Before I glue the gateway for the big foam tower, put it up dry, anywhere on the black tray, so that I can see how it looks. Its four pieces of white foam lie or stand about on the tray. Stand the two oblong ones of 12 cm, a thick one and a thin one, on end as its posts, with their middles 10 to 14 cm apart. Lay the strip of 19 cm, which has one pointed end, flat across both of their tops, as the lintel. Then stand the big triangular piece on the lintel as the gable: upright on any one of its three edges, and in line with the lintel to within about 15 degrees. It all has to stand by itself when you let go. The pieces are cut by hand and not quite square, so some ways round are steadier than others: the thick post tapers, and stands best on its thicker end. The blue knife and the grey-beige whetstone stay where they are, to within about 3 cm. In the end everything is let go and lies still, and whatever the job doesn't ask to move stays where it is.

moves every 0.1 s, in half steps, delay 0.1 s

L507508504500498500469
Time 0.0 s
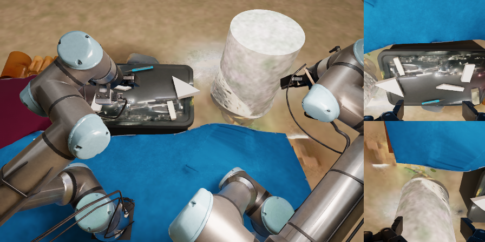C558 R601641375501588548400501500087 L452643376500588547400499502087

L515514510500498500469
L547562535502492499469
L578606557502488499490
L612664581504484499476
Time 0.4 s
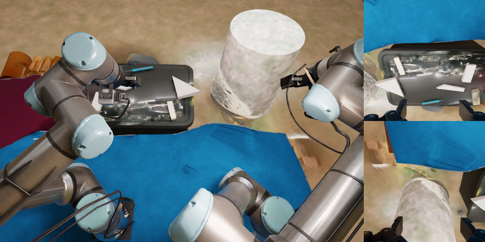C558 R601641375501588548400501500087 L454646377500588548400499501072

L636710599504480501493
L649742610504478501500
L657760614504476501500
L657768614506474500500
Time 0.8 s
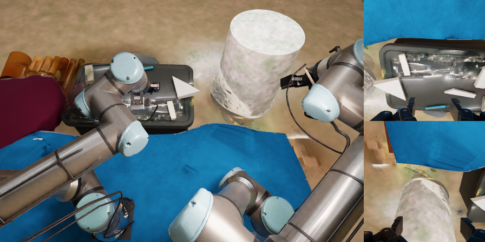C558 R601641375501588548400501500087 L470668389496587549400500493056

L654770611506474500500
L628756593504478501500
L603740577504484499500
L567710552502490499500
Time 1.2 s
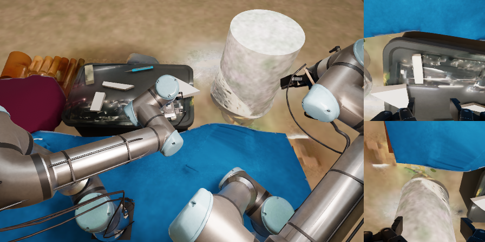C558 R601641375501588548400501500087 L488699403491586550402500483056

L538684533502494499500
L519638517
L508600508
L503562503
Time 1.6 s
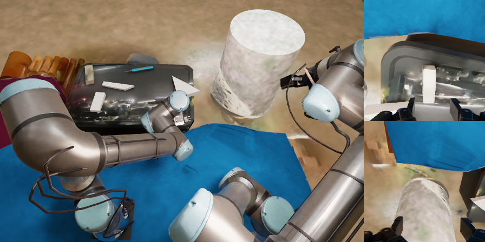C558 R601641375501588548400501500087 L494722408490586550402500479056

L501534502
L500518500
L500510500
L500506500
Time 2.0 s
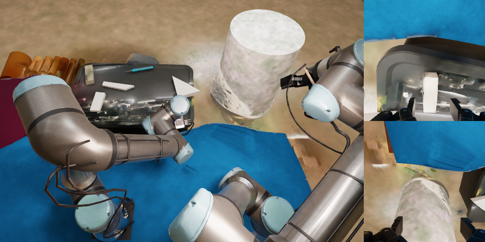C558 R601641375501588548400501500087 L495727408489586551402500479056

hold
hold
hold
hold
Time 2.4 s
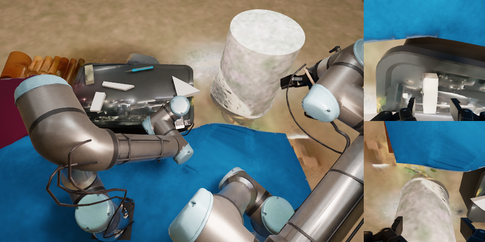C558 R601641375501588548400501500087 L495728408489586551402500479056

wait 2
L499502502
L500508506
L497530519
L494552531
L493568541
L491580548
L493568541
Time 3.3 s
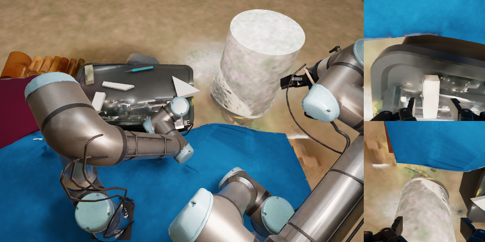C558 R601641375501588548400501500087 L494733411489586551402500479056

L493554533
L496534522
L497520513
L500508506498498501460
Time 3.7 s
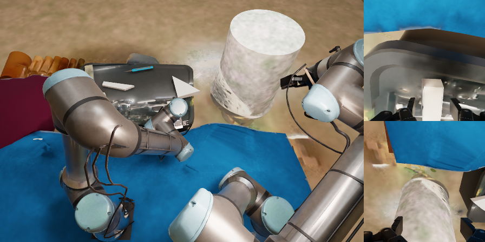C558 R601641375501588548400501500087 L493741415489586551402500479056

L501500502498498501460
L502498501498498501460
hold
L502498499500500500460
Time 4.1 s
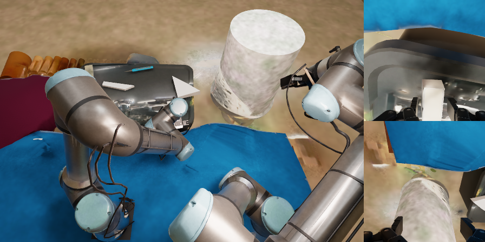C558 R601641375501588548400501500087 L493741416488586550402499479040

L502496501499500498468
L500496500499500498469
L500498500499500498469
L501498502500500500469
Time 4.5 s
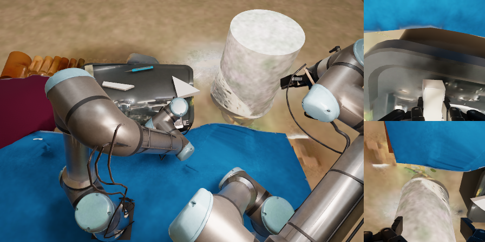C558 R601641375501588548400501500087 L493741415489586550402500478031

hold
hold
L500492500
L500484500
L495450504493496498490
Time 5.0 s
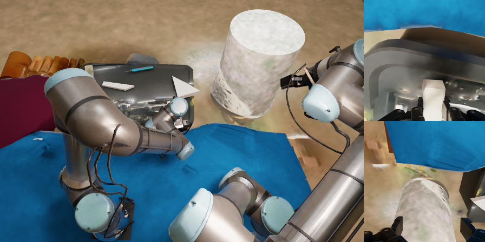C558 R601641375501588548400501500087 L493741416489586550402500478031

L492418508484492496490
L481392520461480488490
L469376530441468481490
L460392536422458472490
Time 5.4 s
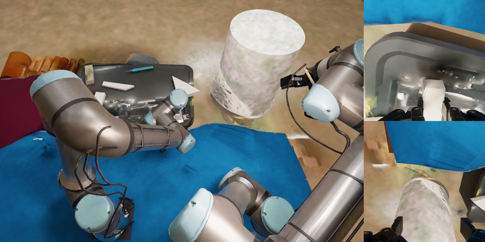C558 R601641375501588548400501500087 L492733417488589543403500475031

L454412542411452465490
L450436545405448456490
L449460548403446450490
L449472549405444443490
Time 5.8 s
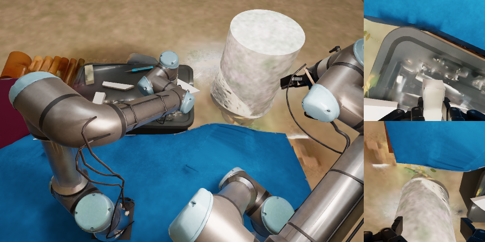C558 R601641375501588548400501500087 L487722422496600508409500458031

L451480553408444439490
L451482555413444433490
L452484557415444428490
L452486559420444423490
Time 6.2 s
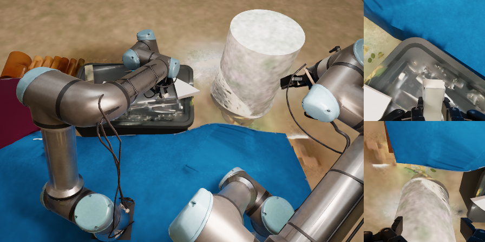C558 R601641375501588548400501500087 L482720428523593471422500438031

L453486561423444420490
L464490550443456437490
L475494536463470456490
L486498523480482474490
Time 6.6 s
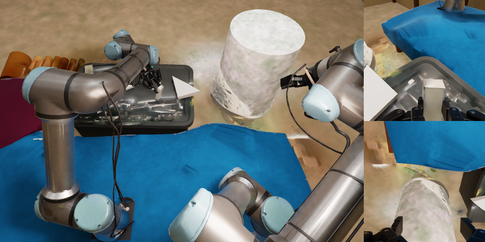C558 R601641375501588548400501500087 L476718434557569454437500422031

L491500513490490488490
L496502507495496495490
L499502502
hold
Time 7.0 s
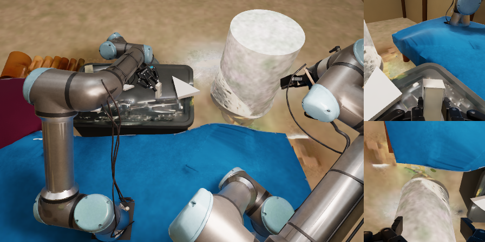C558 R601641375501588548400501500087 L475717436564561454442500419031

hold
hold
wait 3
L500502500499494498490
L498502501499488496490
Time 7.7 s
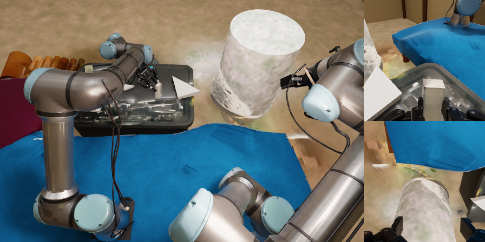C558 R601641375501588548400501500087 L475718436564561453442499419031

L490506503497458488490
L483508507493432481490
L479514508494416477490
L477518506493410475490
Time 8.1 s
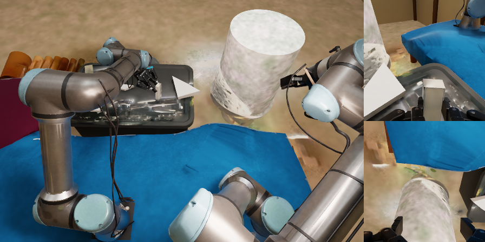C558 R601641375501588548400501500087 L474720437572558462454500411030

L480516502494428479490
L485512498496450485490
L488504495497470488490
L493500498500484494490
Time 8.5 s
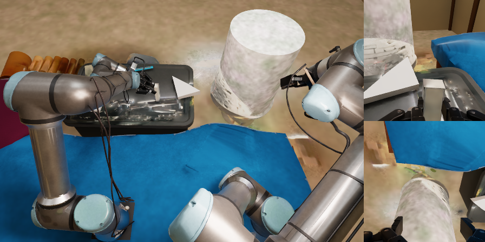C558 R601641375501588548400501500087 L472722438585551486484500401030

L496498499501492496490
L498496499
L498496501
L498496501
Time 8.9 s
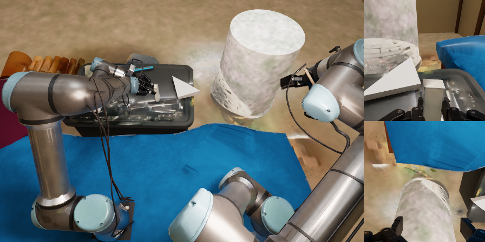C558 R601641375501588548400501500087 L472723437587549490489500401030

L498496501
hold
hold
hold
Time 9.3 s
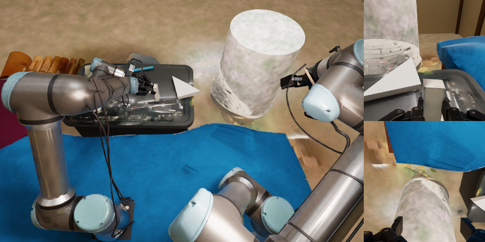C558 R601641375501588548400501500087 L472722437587549491489500401030

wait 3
L498504501498498501490
L496506499496496501490
L496512499
L496516499
L496518499
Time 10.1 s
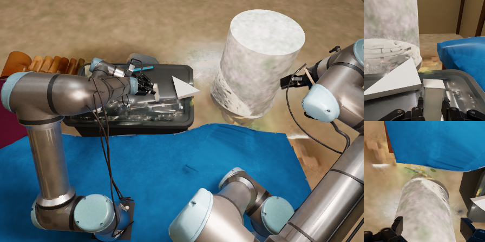C558 R601641375501588548400501500087 L471722437587549491490500400030

L498518501
L498516501
L498512501
L498510501500498500526
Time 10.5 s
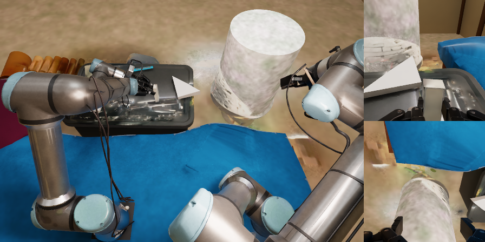C558 R601641375501588548400501500087 L471724437587549492491499400030

L499508498500498500526
L499506498500498500526
L499504498500500500526
L500502500500500500526
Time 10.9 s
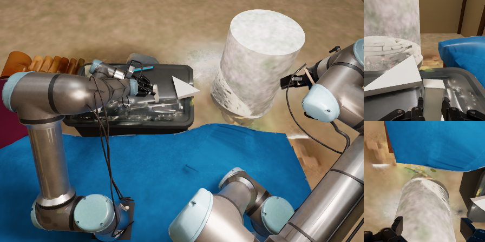C558 R601641375501588548400501500087 L471725437587549492491499400038

L500500500500500500510
hold
hold
hold
L494494502500500500520
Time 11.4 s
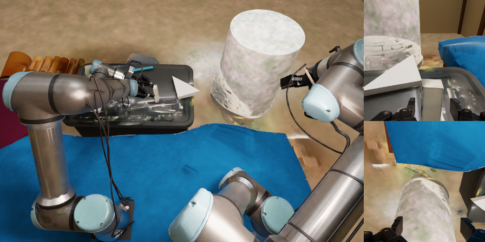C558 R601641375501588548400501500087 L471725437587549492492499400056

L490490501501500502520
L456474498501510510520
L426458496503518520520
L390456485509536539513
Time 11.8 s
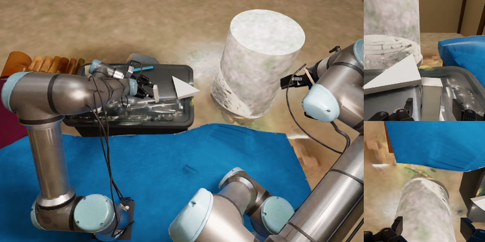C558 R601641375501588548400501500087 L469724437586550491491499400070

L366460473513552554500
L355476464521566569500
L351488457526576578500
L352496452535580580500
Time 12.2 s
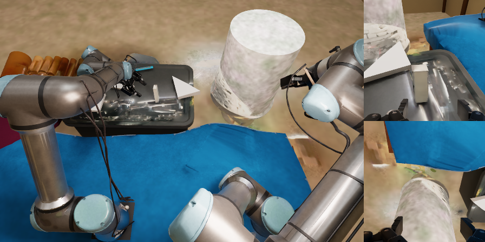C558 R601641375501588548400501500087 L455721435571567480473500404076

L354502454541582580500
L355504458551584577500
L356506459556584574500
L358508461563584570500
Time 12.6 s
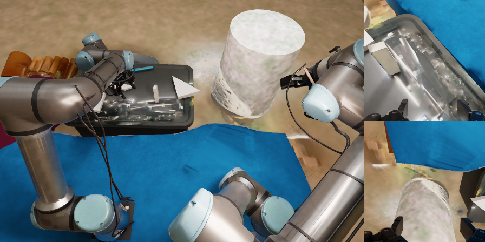C558 R601641375501588548400501500087 L437722429537589474442500419076

L359508463570582564500
L361508464574582556500
L361508464579582551500
L363508464583582543500
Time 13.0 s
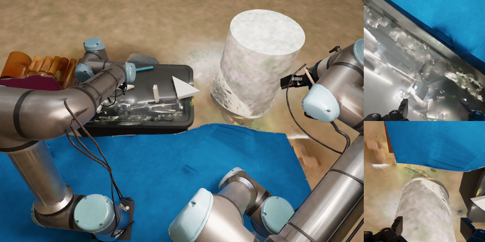C558 R601641375501588548400501500087 L420724424505600495417501444076

L364506461587582536500
L366506461589580529500
L368506460591580522500
L386512472581570515500
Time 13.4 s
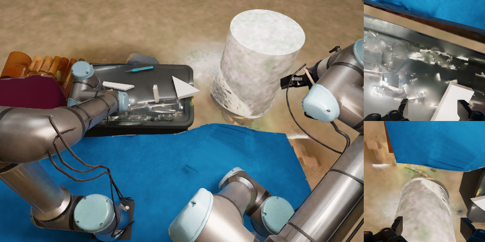C558 R601641375501588548400501500087 L403726421494595530403502477076

L403520481571562509500
L433522492552544506500
L456522500534530503500
L476516503519516503500
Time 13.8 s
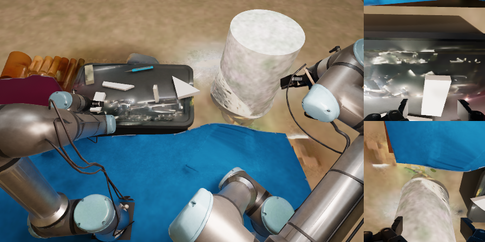C558 R601641375501588548400501500087 L391728419502582558400501503076

L488510503511508501500
L494506502504504501500
L498502501
hold
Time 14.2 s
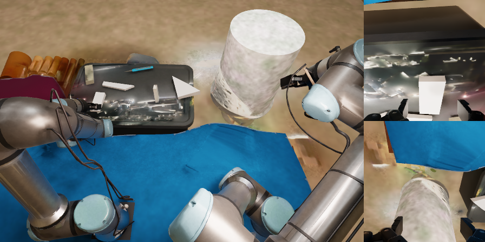C558 R601641375501588548400501500087 L389730419505578563400500508076

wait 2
L501504504
L502508508
L503528526
L504544543499502498500
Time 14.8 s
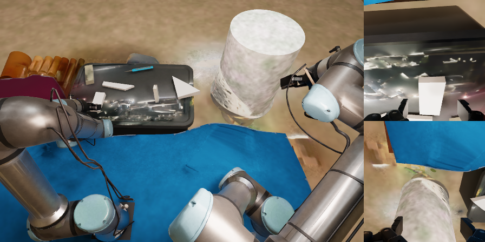C558 R601641375501588548400501500087 L389731419505578563400500509076

L505560557
L506572565
L505562557
L506550544
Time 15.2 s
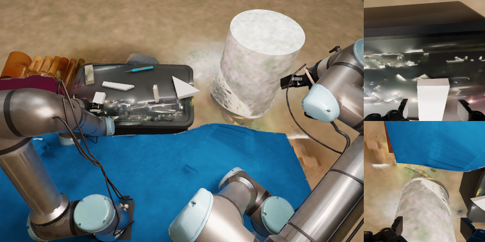C558 R601641375501588548400501500087 L389737425506578562400500509076

L504532528
L502518516
L500508508500500500460
L501500504500500500460
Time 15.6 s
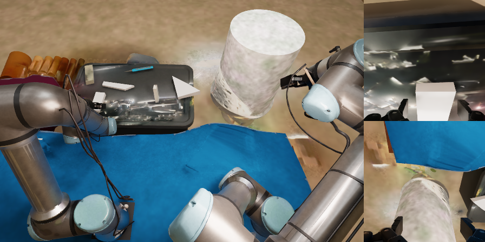C558 R601641375501588548400501500087 L390742429506578562400500510076

L501498502502500499460
hold
L500498500500500500460
L500498500500500500460
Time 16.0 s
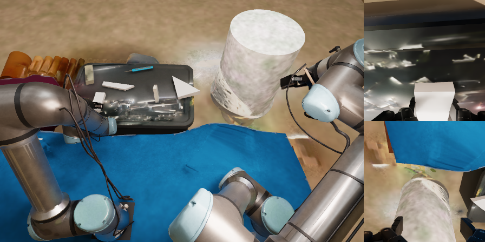C558 R601641375501588548400501500087 L390742429506578563400500510049

L500500500500500500460
L500500500500500500460
L502492499500500500460
L502484499
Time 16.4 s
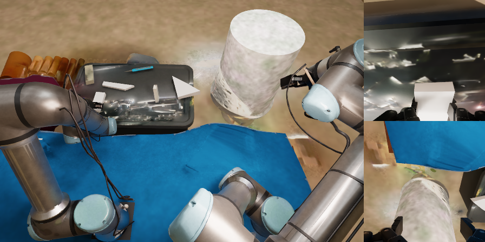C558 R601641375501588548400501500087 L390742429506578563400500510047

L515460502488488501490
L526436505475476501490
L549428511454456498490
L566426515437438497490
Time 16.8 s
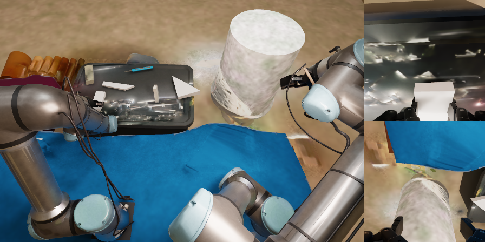C558 R601641375501588548400501500087 L392738429504581559400501505047

L583432516424424490490
L594438515417416486490
L602440515416412476490
L604440516415410470490
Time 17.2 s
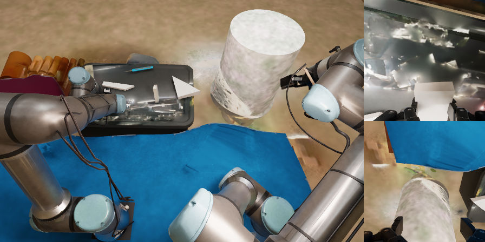C558 R601641375501588548400501500087 L401732432495595532403503476047

L608440515418410461490
L611444517420410452490
L611446519426410444490
L612446521430410436490
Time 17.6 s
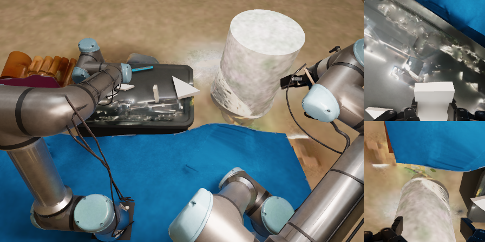C558 R601641375501588548400501500087 L414725434505600498419503441047

L611446525438410428490
L611446527445408424490
L610456529455410419490
L609466532462410415490
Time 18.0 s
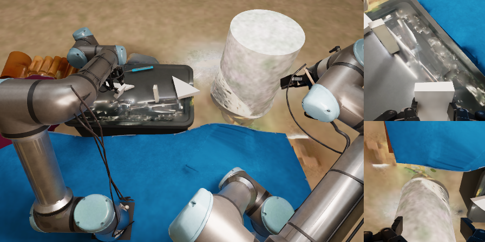C558 R601641375501588548400501500087 L427719436538590480448503415047

L594498530473424425490
L578530526482436435490
L553542518487456454490
L532544512494472471490
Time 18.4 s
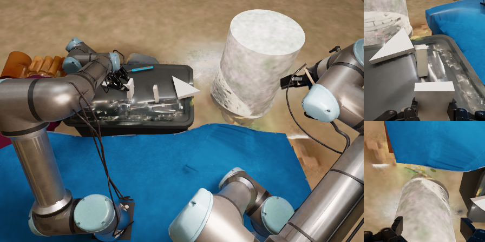C558 R601641375501588548400501500087 L439718440570571488480503402047

L516532506496484485490
L507522502498492492490
L502514501
L500508500
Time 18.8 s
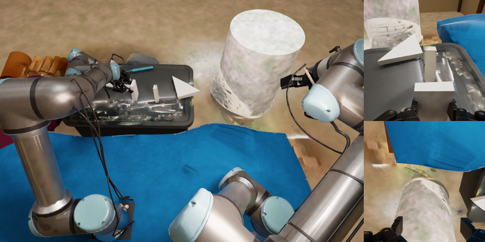C558 R601641375501588548400501500087 L442722441577564493490502401047

L500506500
hold
hold
hold
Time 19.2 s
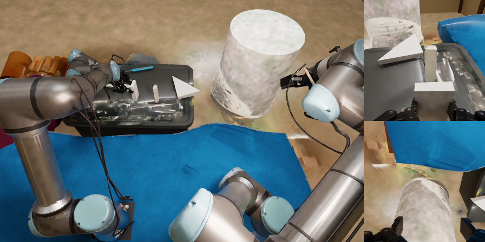C558 R601641375501588548400501500087 L442723441577563493490502401047

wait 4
L500500500
L499502502504500499490
L499508502
L499512502
L501514502
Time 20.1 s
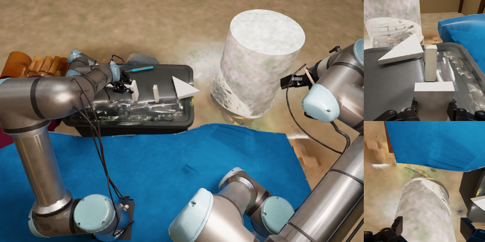C558 R601641375501588548400501500087 L442723441577563494490503401047

L500512500
L500508500
L500506500
L500504500500500500529
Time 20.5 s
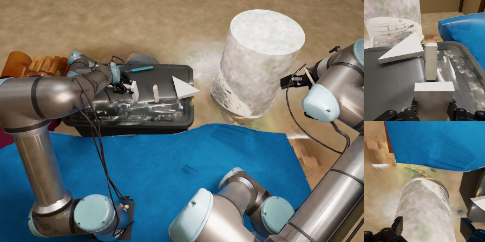C558 R601641375501588548400501500087 L442725441577563495490503401047

L500502500500500500530
L500502500500500500530
L500500500500500500529
L500500500500500500530
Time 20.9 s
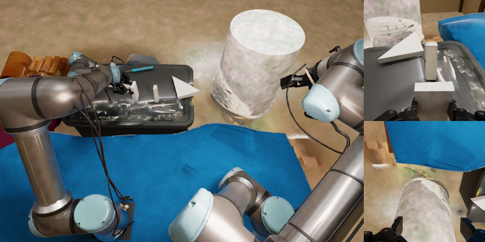C558 R601641375501588548400501500087 L442725441577563495490503401054

L500500500500500500515
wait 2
L496494501
L490490501
L456472514501502510500
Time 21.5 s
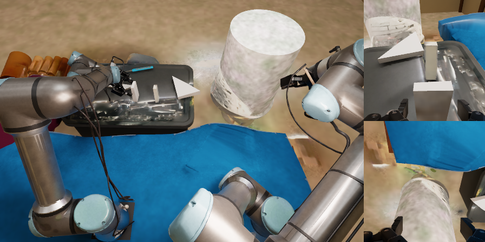C558 R601641375501588548400501500087 L442725441578563495490503401076

L423456530501504518500
L380458561503508539500
L346464587503510555500
L328486606503514570483
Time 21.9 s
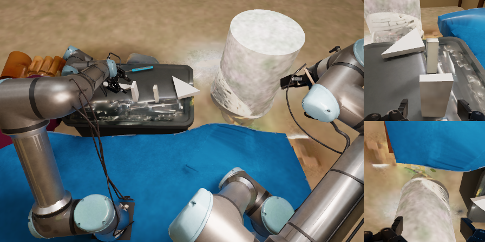C558 R601641375501588548400501500087 L434722445572569494489503401076

L321510617503516578483
L343528608504514574483
L367544595504514565490
L411542569503510547489
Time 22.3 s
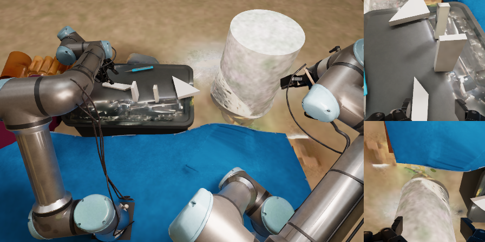C558 R601641375501588548400501500087 L414722458549587491482500402064

L446538544502506531500
L472526525501504518500
L487516512501502510500
L496508507
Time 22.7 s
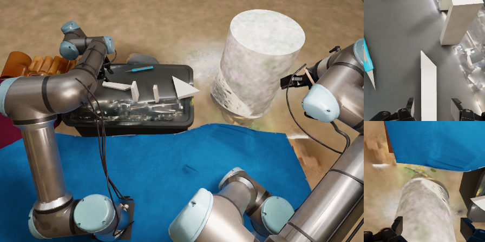C558 R601641375501588548400501500087 L405727464534594491479498402059

L499502504
hold
hold
hold
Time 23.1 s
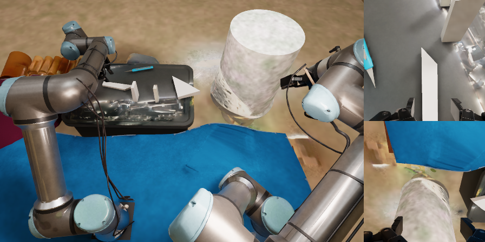C558 R601641375501588548400501500087 L405728465532594491479498402059

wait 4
L502506499
L502512499
L512536497
L519560493499500498500
L526580491
L532592489
L528580490
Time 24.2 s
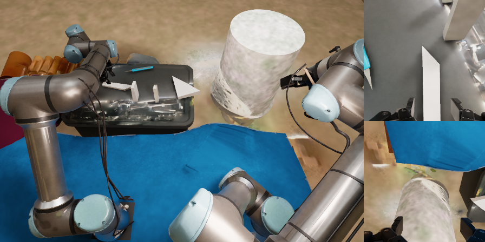C558 R601641375501588548400501500087 L407733464532594491479498402059

L523562492
L515540494
L509524495
L505512496499500498460
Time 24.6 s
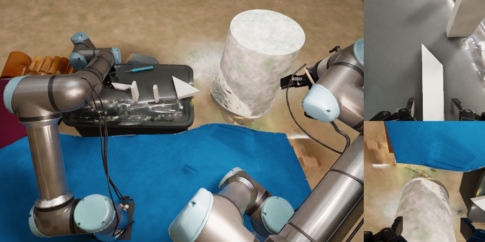C558 R601641375501588548400501500087 L410741464533594491479498402059

L501504498499500498460
L499500498499500498460
hold
L498498499500500500460
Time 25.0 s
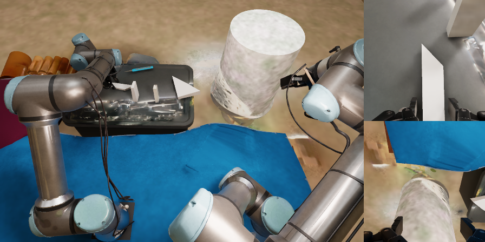C558 R601641375501588548400501500087 L410742463533594491479498402043

L498498499500500500465
L498498499500500500468
L498498499500500500468
L498498499500500500468
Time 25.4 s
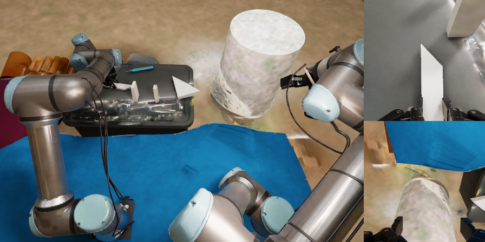C558 R601641375501588548400501500087 L410742463534594491479498402032

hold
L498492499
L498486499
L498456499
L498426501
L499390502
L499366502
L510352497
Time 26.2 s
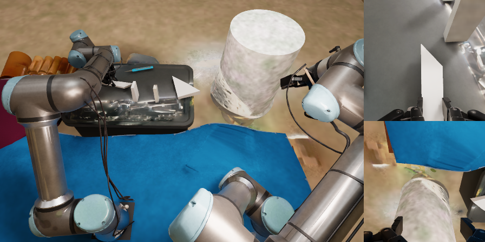C558 R601641375501588548400501500087 L410736463534594490479497402032

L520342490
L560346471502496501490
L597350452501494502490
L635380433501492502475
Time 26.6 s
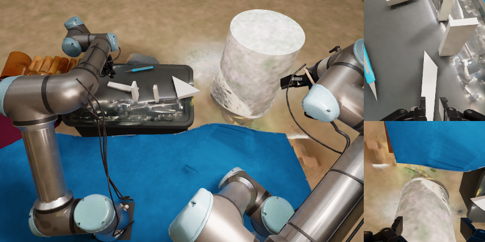C558 R601641375501588548400501500087 L413719462533594491479498402021

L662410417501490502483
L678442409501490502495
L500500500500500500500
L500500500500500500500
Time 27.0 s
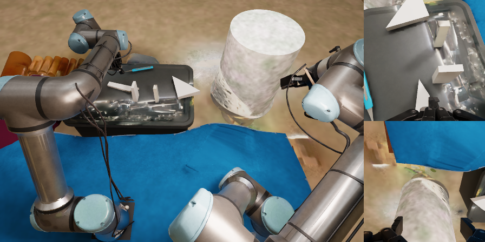C558 R601641375501588548400501500087 L430707453533594492483497402000

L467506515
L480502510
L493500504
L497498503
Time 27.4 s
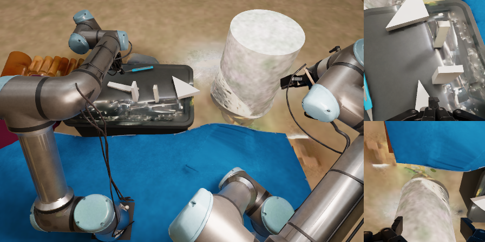C558 R601641375501588548400501500087 L429708454533594491482497402000

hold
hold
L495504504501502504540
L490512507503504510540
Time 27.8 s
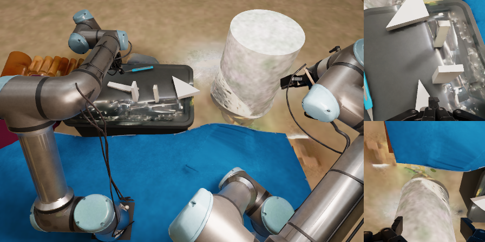C558 R601641375501588548400501500087 L428708454533594491482497402000

L467546522506512529540
L446576538511520547540
L434604546514522556540
L430622547517524560535
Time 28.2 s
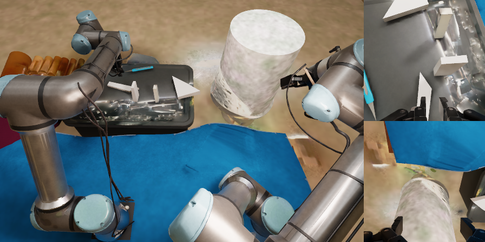C558 R601641375501588548400501500087 L425712457523597493479498402031

L446604536513518546520
L461582525509514533519
L479552514505508519516
L490532507503504510507
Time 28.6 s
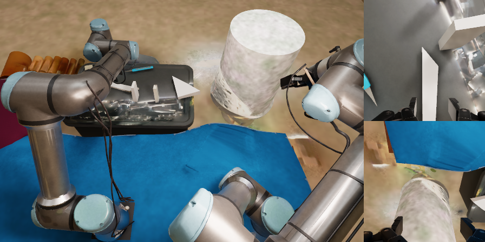C558 R601641375501588548400501500087 L418725461503600497471498404055

L497518503
L498510501
L500506500
hold
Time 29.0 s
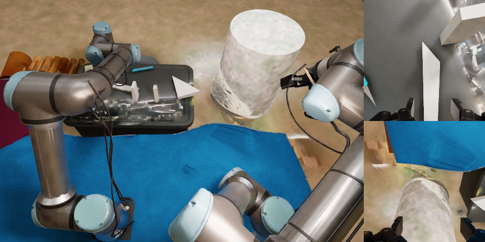C558 R601641375501588548400501500087 L417727462500600498470498405059

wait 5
L499504498
L499508498
L499534498
L499558498
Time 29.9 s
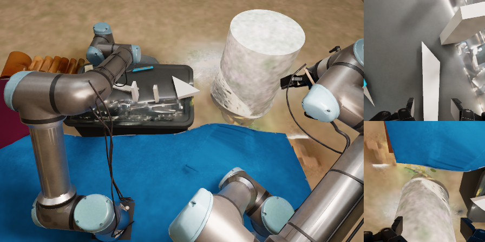C558 R601641375501588548400501500087 L417728462499600498470498405059

L499580496
L499594496
L499582496
L499564498
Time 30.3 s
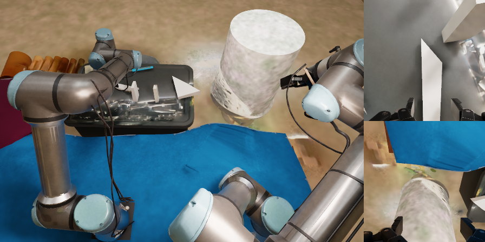C558 R601641375501588548400501500087 L417737462499600498470498405059

L499540498
L500522500
L500510500500500500460
L500502500500500500460
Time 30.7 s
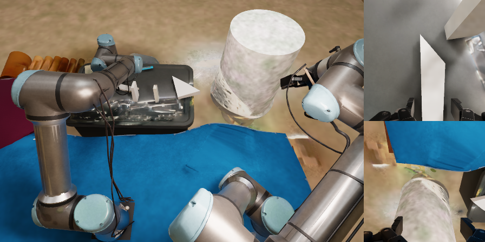C558 R601641375501588548400501500087 L417743461499600498470498405059

L500500500500500500460
hold
L500498500500500500460
L500498500500500500464
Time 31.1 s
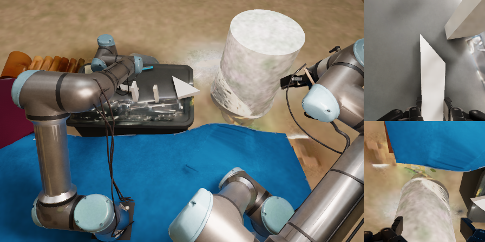C558 R601641375501588548400501500087 L417743461499600498470498405034

L500498500500500500468
L500498500500500500468
L500492500500500500468
L500484500
L500450500
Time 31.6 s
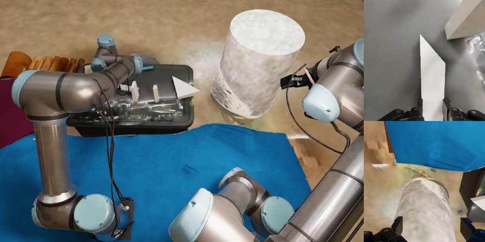C558 R601641375501588548400501500087 L417743461499600498470498405032

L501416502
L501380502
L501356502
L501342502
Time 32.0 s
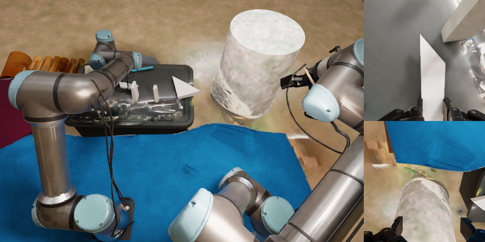C558 R601641375501588548400501500087 L417735461499600497470497405032

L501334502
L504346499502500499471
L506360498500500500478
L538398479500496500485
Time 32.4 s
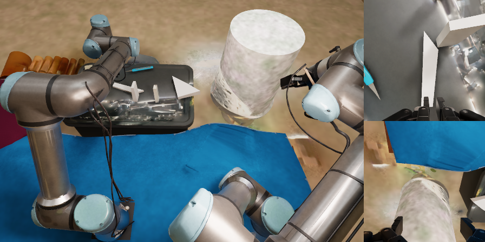C558 R601641375501588548400501500087 L417717461499600497470497405007

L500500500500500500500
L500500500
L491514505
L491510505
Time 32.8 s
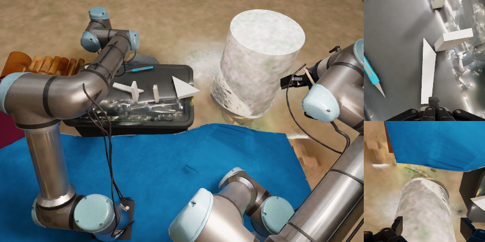C558 R601641375501588548400501500087 L418710461499600497470497405000

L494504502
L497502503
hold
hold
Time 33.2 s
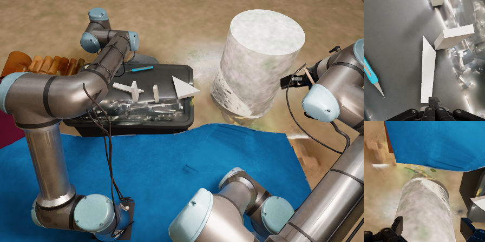C558 R601641375501588548400501500087 L418711461499600497470497405000

hold
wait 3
L503504497500500500540
L507510496500502500540
L523538492500504500540
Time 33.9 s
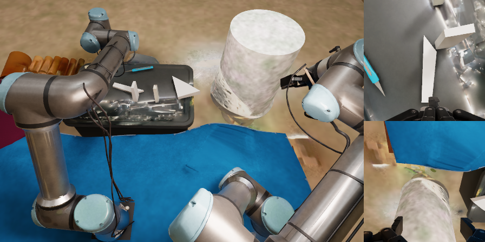C558 R601641375501588548400501500087 L417711461499600498470497405000

L536566488500508500540
L542588486500510500540
L544604486500512500535
L534590488500508500520
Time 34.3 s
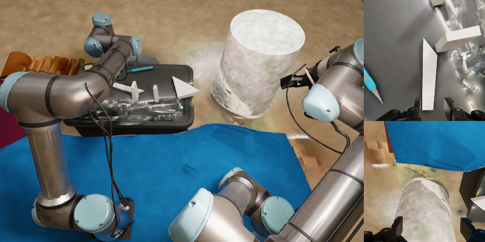C558 R601641375501588548400501500087 L421718460499600498468498405040

L524570491500506500519
L515544494500504500516
L507526496498502501506
L503514497
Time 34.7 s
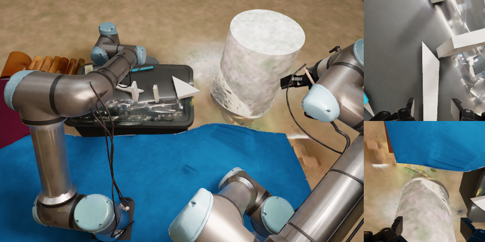C558 R601641375501588548400501500087 L424727459499600498465498406059

L501508498
L501504498
hold
hold
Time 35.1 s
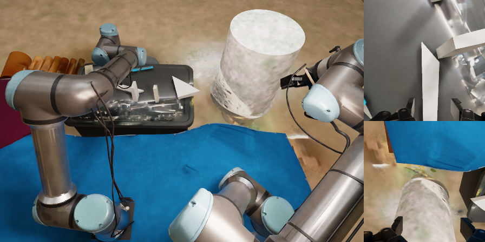C558 R601641375501588548400501500087 L424728459499600497465497407059

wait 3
L500506500
L500510500
L498536501
L498562501502500499500
L498584501
L498596501
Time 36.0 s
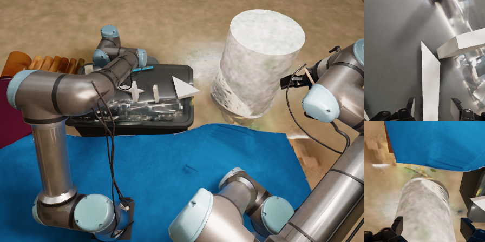C558 R601641375501588548400501500087 L424731459499600497464497407059

L498582499
L498564499
L498542499
L499524498
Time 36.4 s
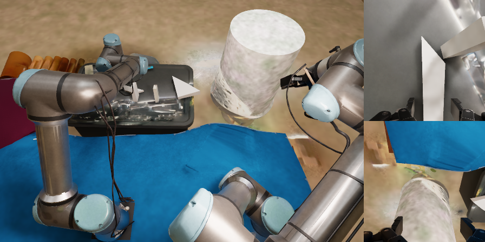C558 R601641375501588548400501500087 L424741459499600498464498407059

L499512498502500499460
L499504498502500499460
L499502498500500500460
hold
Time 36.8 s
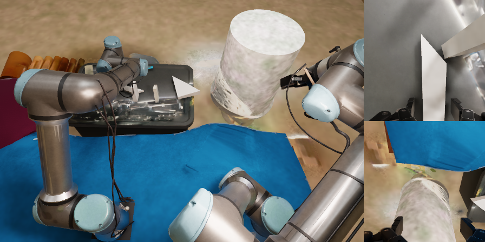C558 R601641375501588548400501500087 L424743459499600498464498407055

L498498501500500500460
L498498501500500500465
L498498501500500500468
L498498501500500500467
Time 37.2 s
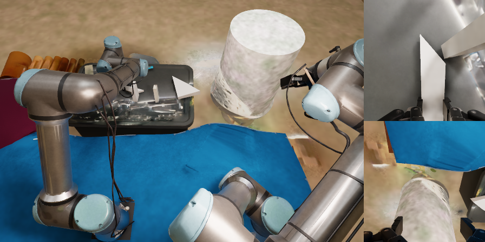C558 R601641375501588548400501500087 L424743459499600498464498407032

L499494502500500500467
L497492505
L496482509
L495476512
L492468517
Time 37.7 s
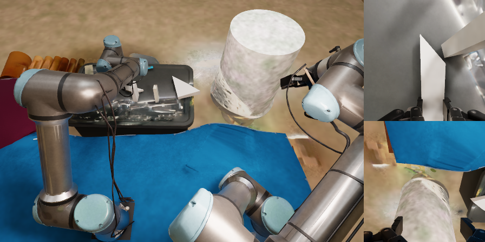C558 R601641375501588548400501500087 L424742459499600498464498407032

L491462519
L491462519
L493462519
L496472514
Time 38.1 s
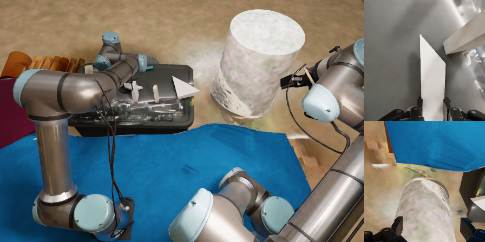C558 R601641375501588548400501500087 L423739461499600498464498407032

L496480509
L497488505
L499494502
hold
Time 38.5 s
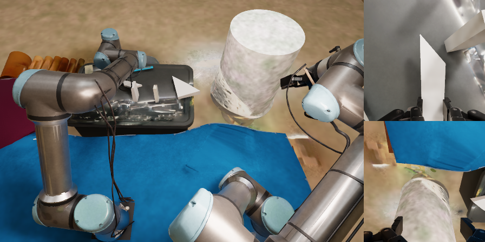C558 R601641375501588548400501500087 L422736463499600498464498407032

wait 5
L501498498
L501492498
L500476500
L500460500
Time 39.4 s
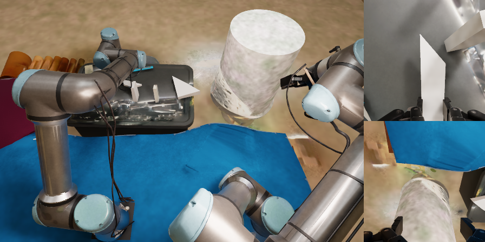C558 R601641375501588548400501500087 L422735463499600498464498407032

L500434500
L500412500
L500394500
L500384500
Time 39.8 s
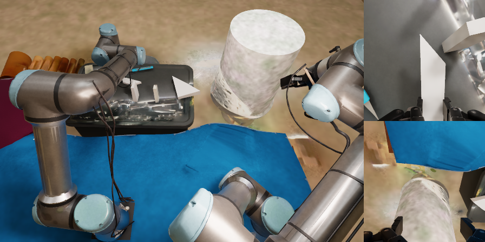C558 R601641375501588548400501500087 L422728463499600498464498407032

L505378496
L510378493500498500490
L529384479500494500490
L545390469500490500490
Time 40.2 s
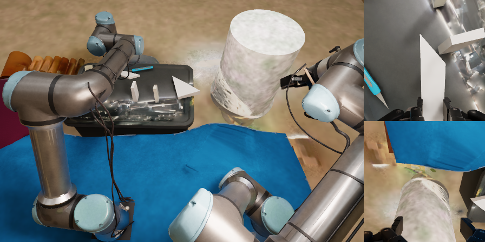C558 R601641375501588548400501500087 L423714462499600498464498407032

L573412448500484500490
L596432434502480499490
L615460420500476500490
L627484411501474502490
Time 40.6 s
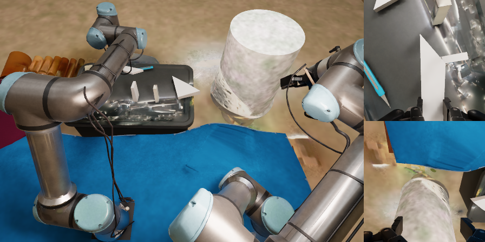C558 R601641375501588548400501500087 L430703457499600498470498405032

L632506409501474502490
L634524408501474502490
L615536420501476502490
L596546434500480500490
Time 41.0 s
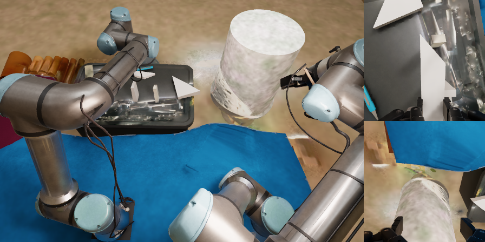C558 R601641375501588548400501500087 L446703447499600499481498402032

L566548453500486500490
L545546469500490500490
L528538482
L516530489
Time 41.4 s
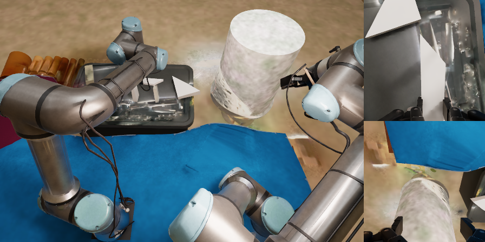C558 R601641375501588548400501500087 L455708440498600499487498401032

L509520495
L505514496
L502510499
L502508499
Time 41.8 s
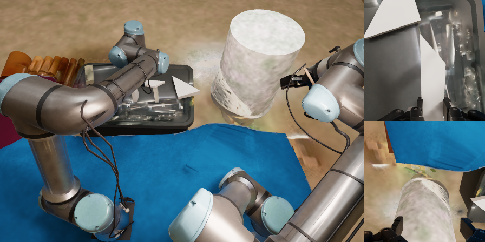C558 R601641375501588548400501500087 L456710439499600499488499401032

L502506499
L502506499
L502504499
hold
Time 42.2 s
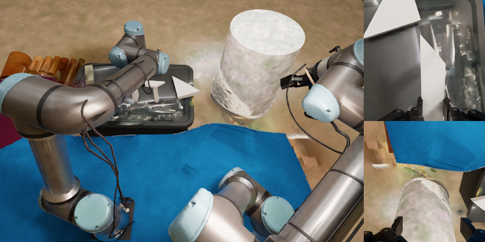C558 R601641375501588548400501500087 L457711439499600499488499401032

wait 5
L498500501
L499502502
L499508502
L499512502
L499514502
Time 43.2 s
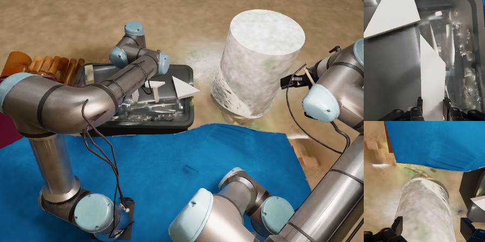C558 R601641375501588548400501500087 L457712439499600498488498401032

L498514501
L498512501
L500508500
L499506498500500500527
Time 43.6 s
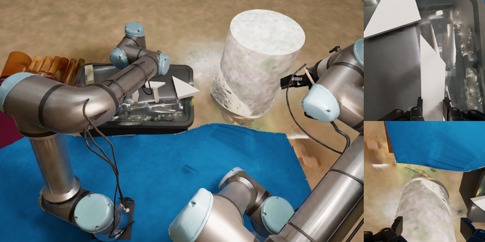C558 R601641375501588548400501500087 L457713440499600499488498401032

L498504499500500500527
L498504499500500500527
L498502499500500500527
L500502500500500500527
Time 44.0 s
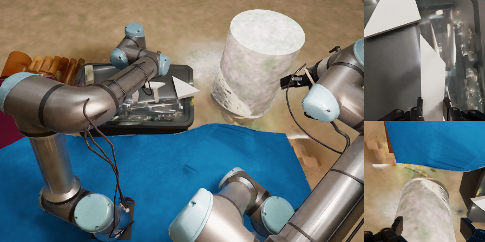C558 R601641375501588548400501500087 L457713439499600499488498401040

L500500500500500500511
hold
hold
L500492500500502500519
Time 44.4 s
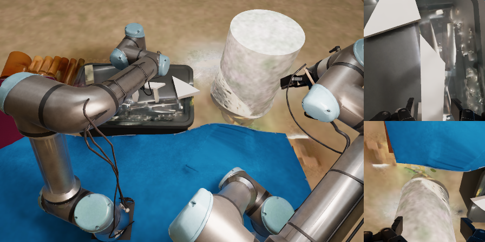C558 R601641375501588548400501500087 L457713439499600499488498401059

L501486502500502500519
L521460517501514496519
L540436532502526491519
L580438565501552483512
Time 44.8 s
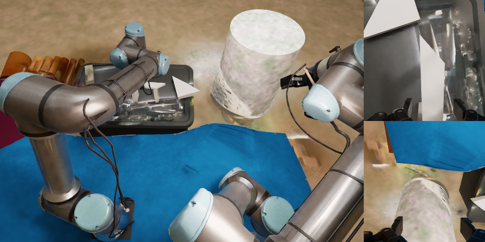C558 R601641375501588548400501500087 L457712440499600499486498401072

L615452592501574475500
L644482613498594469500
L662508627496606464500
L670550631490612463500
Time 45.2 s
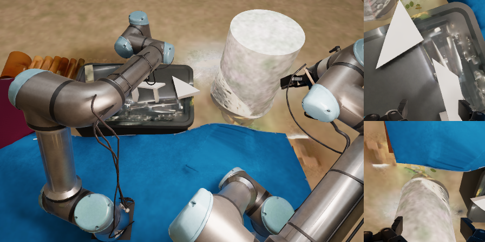C558 R601641375501588548400501500087 L469706450508600498460501408078

L674586630487614462500
L649614608488596470500
L623634584487578477500
L584614553491552484500
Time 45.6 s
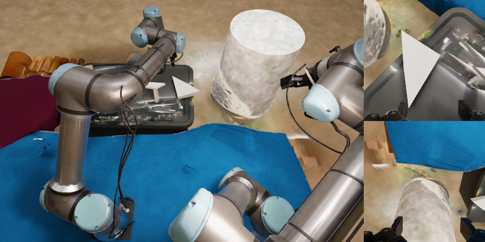C558 R601641375501588548400501500087 L489714465519597487424506435078

L552590529493532491500
L529558515496518495500
L516534506499508496500
L509518502
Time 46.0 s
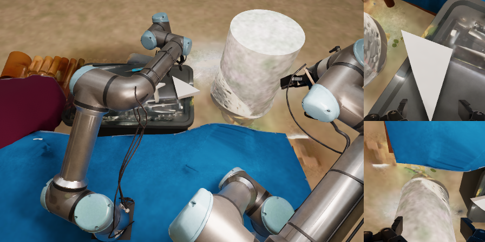C558 R601641375501588548400501500087 L497726470521596480415508449078

L504508501
L504504499
hold
hold
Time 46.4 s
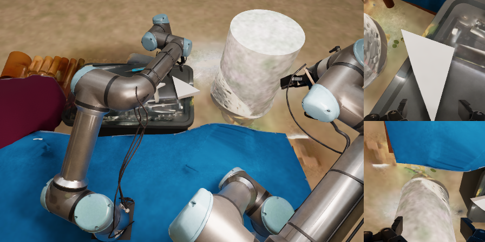C558 R601641375501588548400501500087 L497728470522596480414509449078

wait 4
L500504500
L502508499
L507532494498500501500
L512556490
L515578486
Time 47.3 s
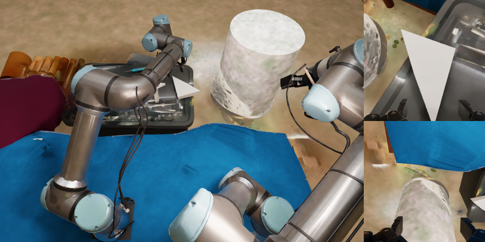C558 R601641375501588548400501500087 L498729470522596480414509449078

L518592483
L515578486
L513562486
L508540492
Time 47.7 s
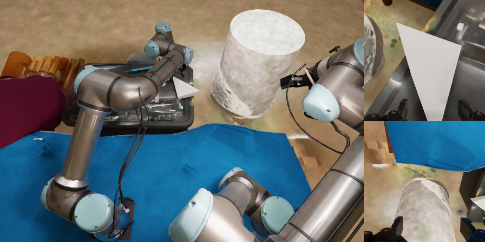C558 R601641375501588548400501500087 L500738468521595479414508449078

L505524495
L501512498500500500460
L500504500500500500460
L498502501500500500460
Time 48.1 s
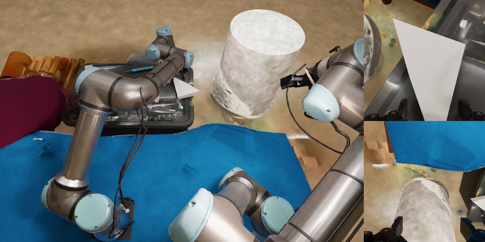C558 R601641375501588548400501500087 L501742467521595479414508449078

hold
L498500501498500501460
L498500501498500501460
L498500501498500501460
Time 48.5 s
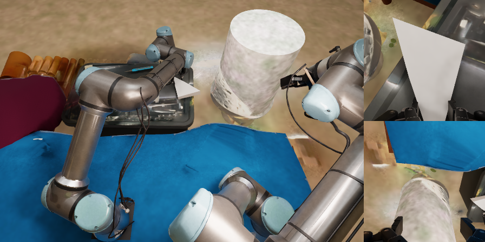C558 R601641375501588548400501500087 L501742467522595479414508449045

L498500501500500500460
L498500501500500500460
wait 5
L500496500
L500490500
L502468499
L502448499
L502416499502500501490
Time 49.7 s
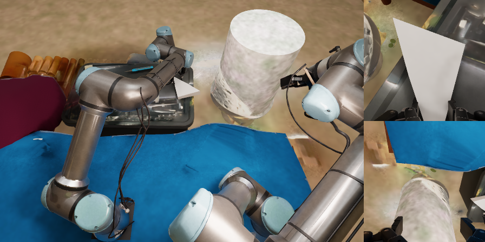C558 R601641375501588548400501500087 L500741467521595479414508449045

L502390501507500502490
L501374502516500506490
L501364504526498509490
L501360504544496517490
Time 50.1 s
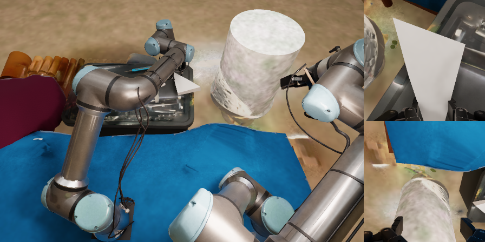C558 R601641375501588548400501500087 L500731467520596481414508450045

L499358504560494523490
L500356506573490529490
L500354506581488531490
L500354506586486532490
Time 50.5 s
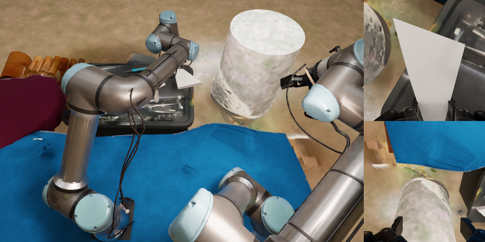C558 R601641375501588548400501500087 L500715468511599503414511450045

L499352504588486533490
L492352500588486533490
L484352496588488531490
L455366481589494529490
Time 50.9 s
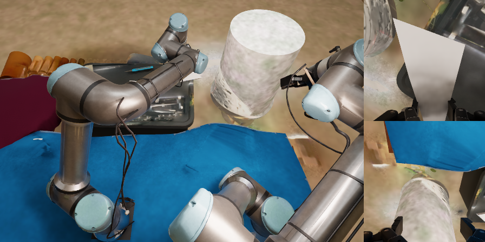C558 R601641375501588548400501500087 L500698469496592538415517451045

L429380468589502527490
L397406450590510525490
L370428435592516524490
L350448424590522518490
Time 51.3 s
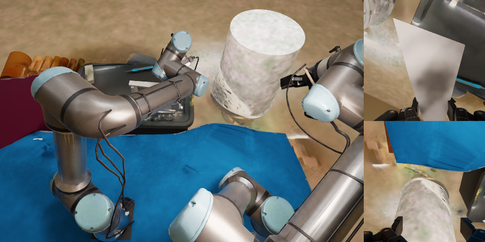C558 R601641375501588548400501500087 L493685467486571569412524459045

L337460415587524515490
L329468409573530509490
L319474403564536505490
L321478403546540502490
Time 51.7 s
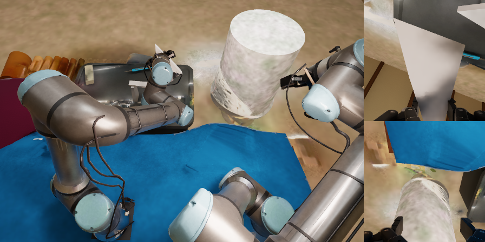C558 R601641375501588548400501500087 L476681459491544589407529476045

L330484404533544499490
L361496420521538500490
L390510435513534501490
L427516454506524500490
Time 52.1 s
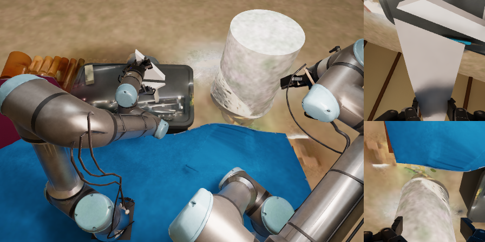C558 R601641375501588548400501500087 L455680448506530595405531497045

L455518471504516501490
L477512484502508499490
L490510493
L495504497
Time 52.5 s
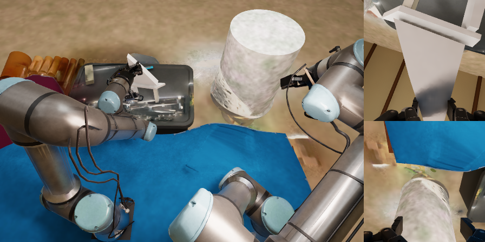C558 R601641375501588548400501500087 L448682444514528595405531505045

L498502499
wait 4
L501502498
L501504496499502498490
L501510496
L501514496
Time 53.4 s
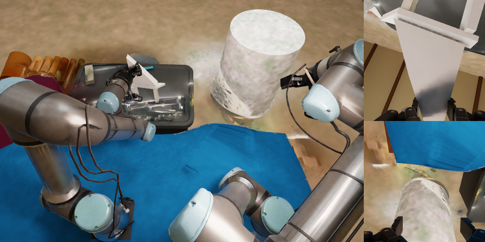C558 R601641375501588548400501500087 L448682443514527595405531505045

L499514496
L499512498
L499510498
L500506500
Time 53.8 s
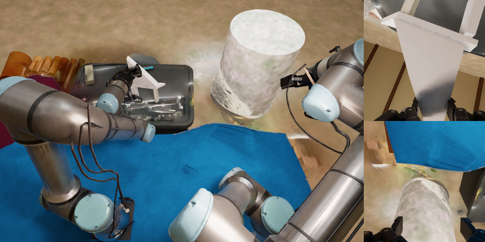C558 R601641375501588548400501500087 L448684443515528595405532506044

L500504500499500498533
L500502500499500498533
L500502500499500498533
L500502500500500500533
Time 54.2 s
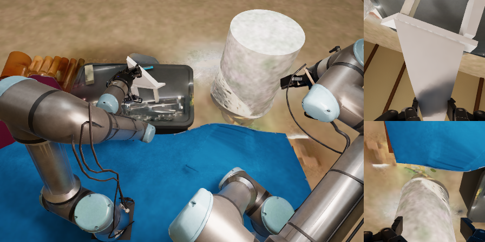C558 R601641375501588548400501500087 L448684443515527595406532506044

L500502500498500501533
L500500500500500500517
hold
hold
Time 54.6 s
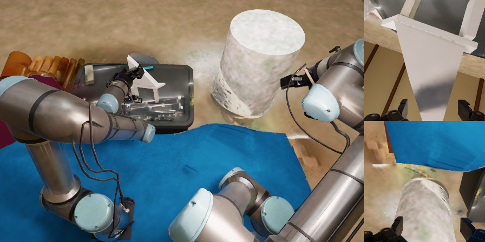C558 R601641375501588548400501500087 L448685443515528595406532506077

hold
L498494494500500500510
L499490490500500500510
L493466454500500500510
L488444420500500500510
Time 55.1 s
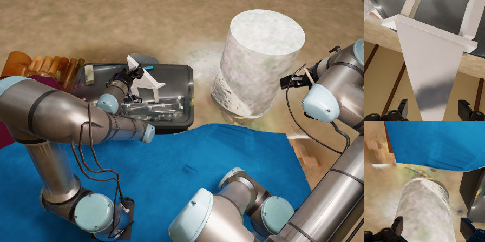C558 R601641375501588548400501500087 L448684442516528595406532506079

L481414381500500500506
L477392351
L478406369
L483428395
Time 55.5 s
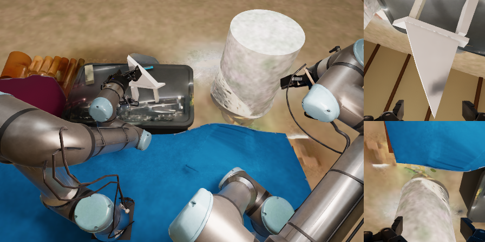C558 R601641375501588548400501500087 L446675430516528595406532506087

L487456433
L493476460
L497488480
L497494490
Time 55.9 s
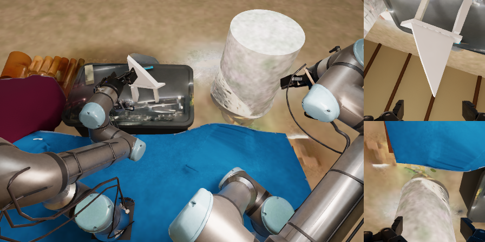C558 R601641375501588548400501500087 L444668420516528595406533506087

L499498496
hold
hold
hold
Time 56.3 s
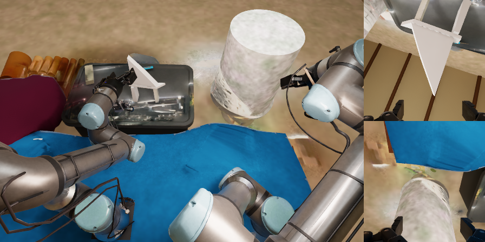C558 R601641375501588548400501500087 L444667419516528595406532506087

hold
hold
hold
hold
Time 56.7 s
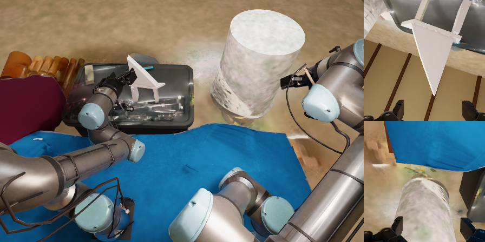C558 R601641375501588548400501500087 L444667419516528595406532506087

hold
hold
hold
hold
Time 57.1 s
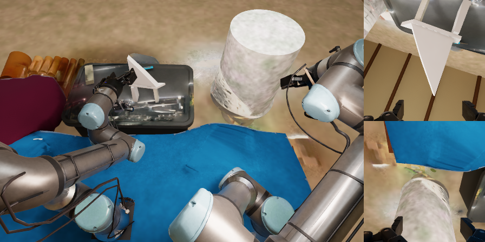C558 R601641375501588548400501500087 L444667419516528595406532506087

hold
hold
hold
hold
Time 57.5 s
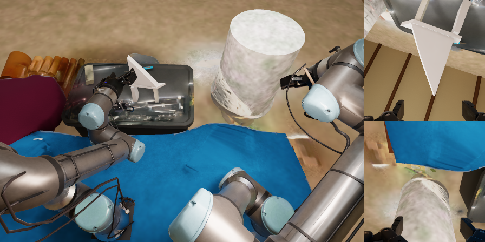C558 R601641375501588548400501500087 L444668419516528595406532506087

done
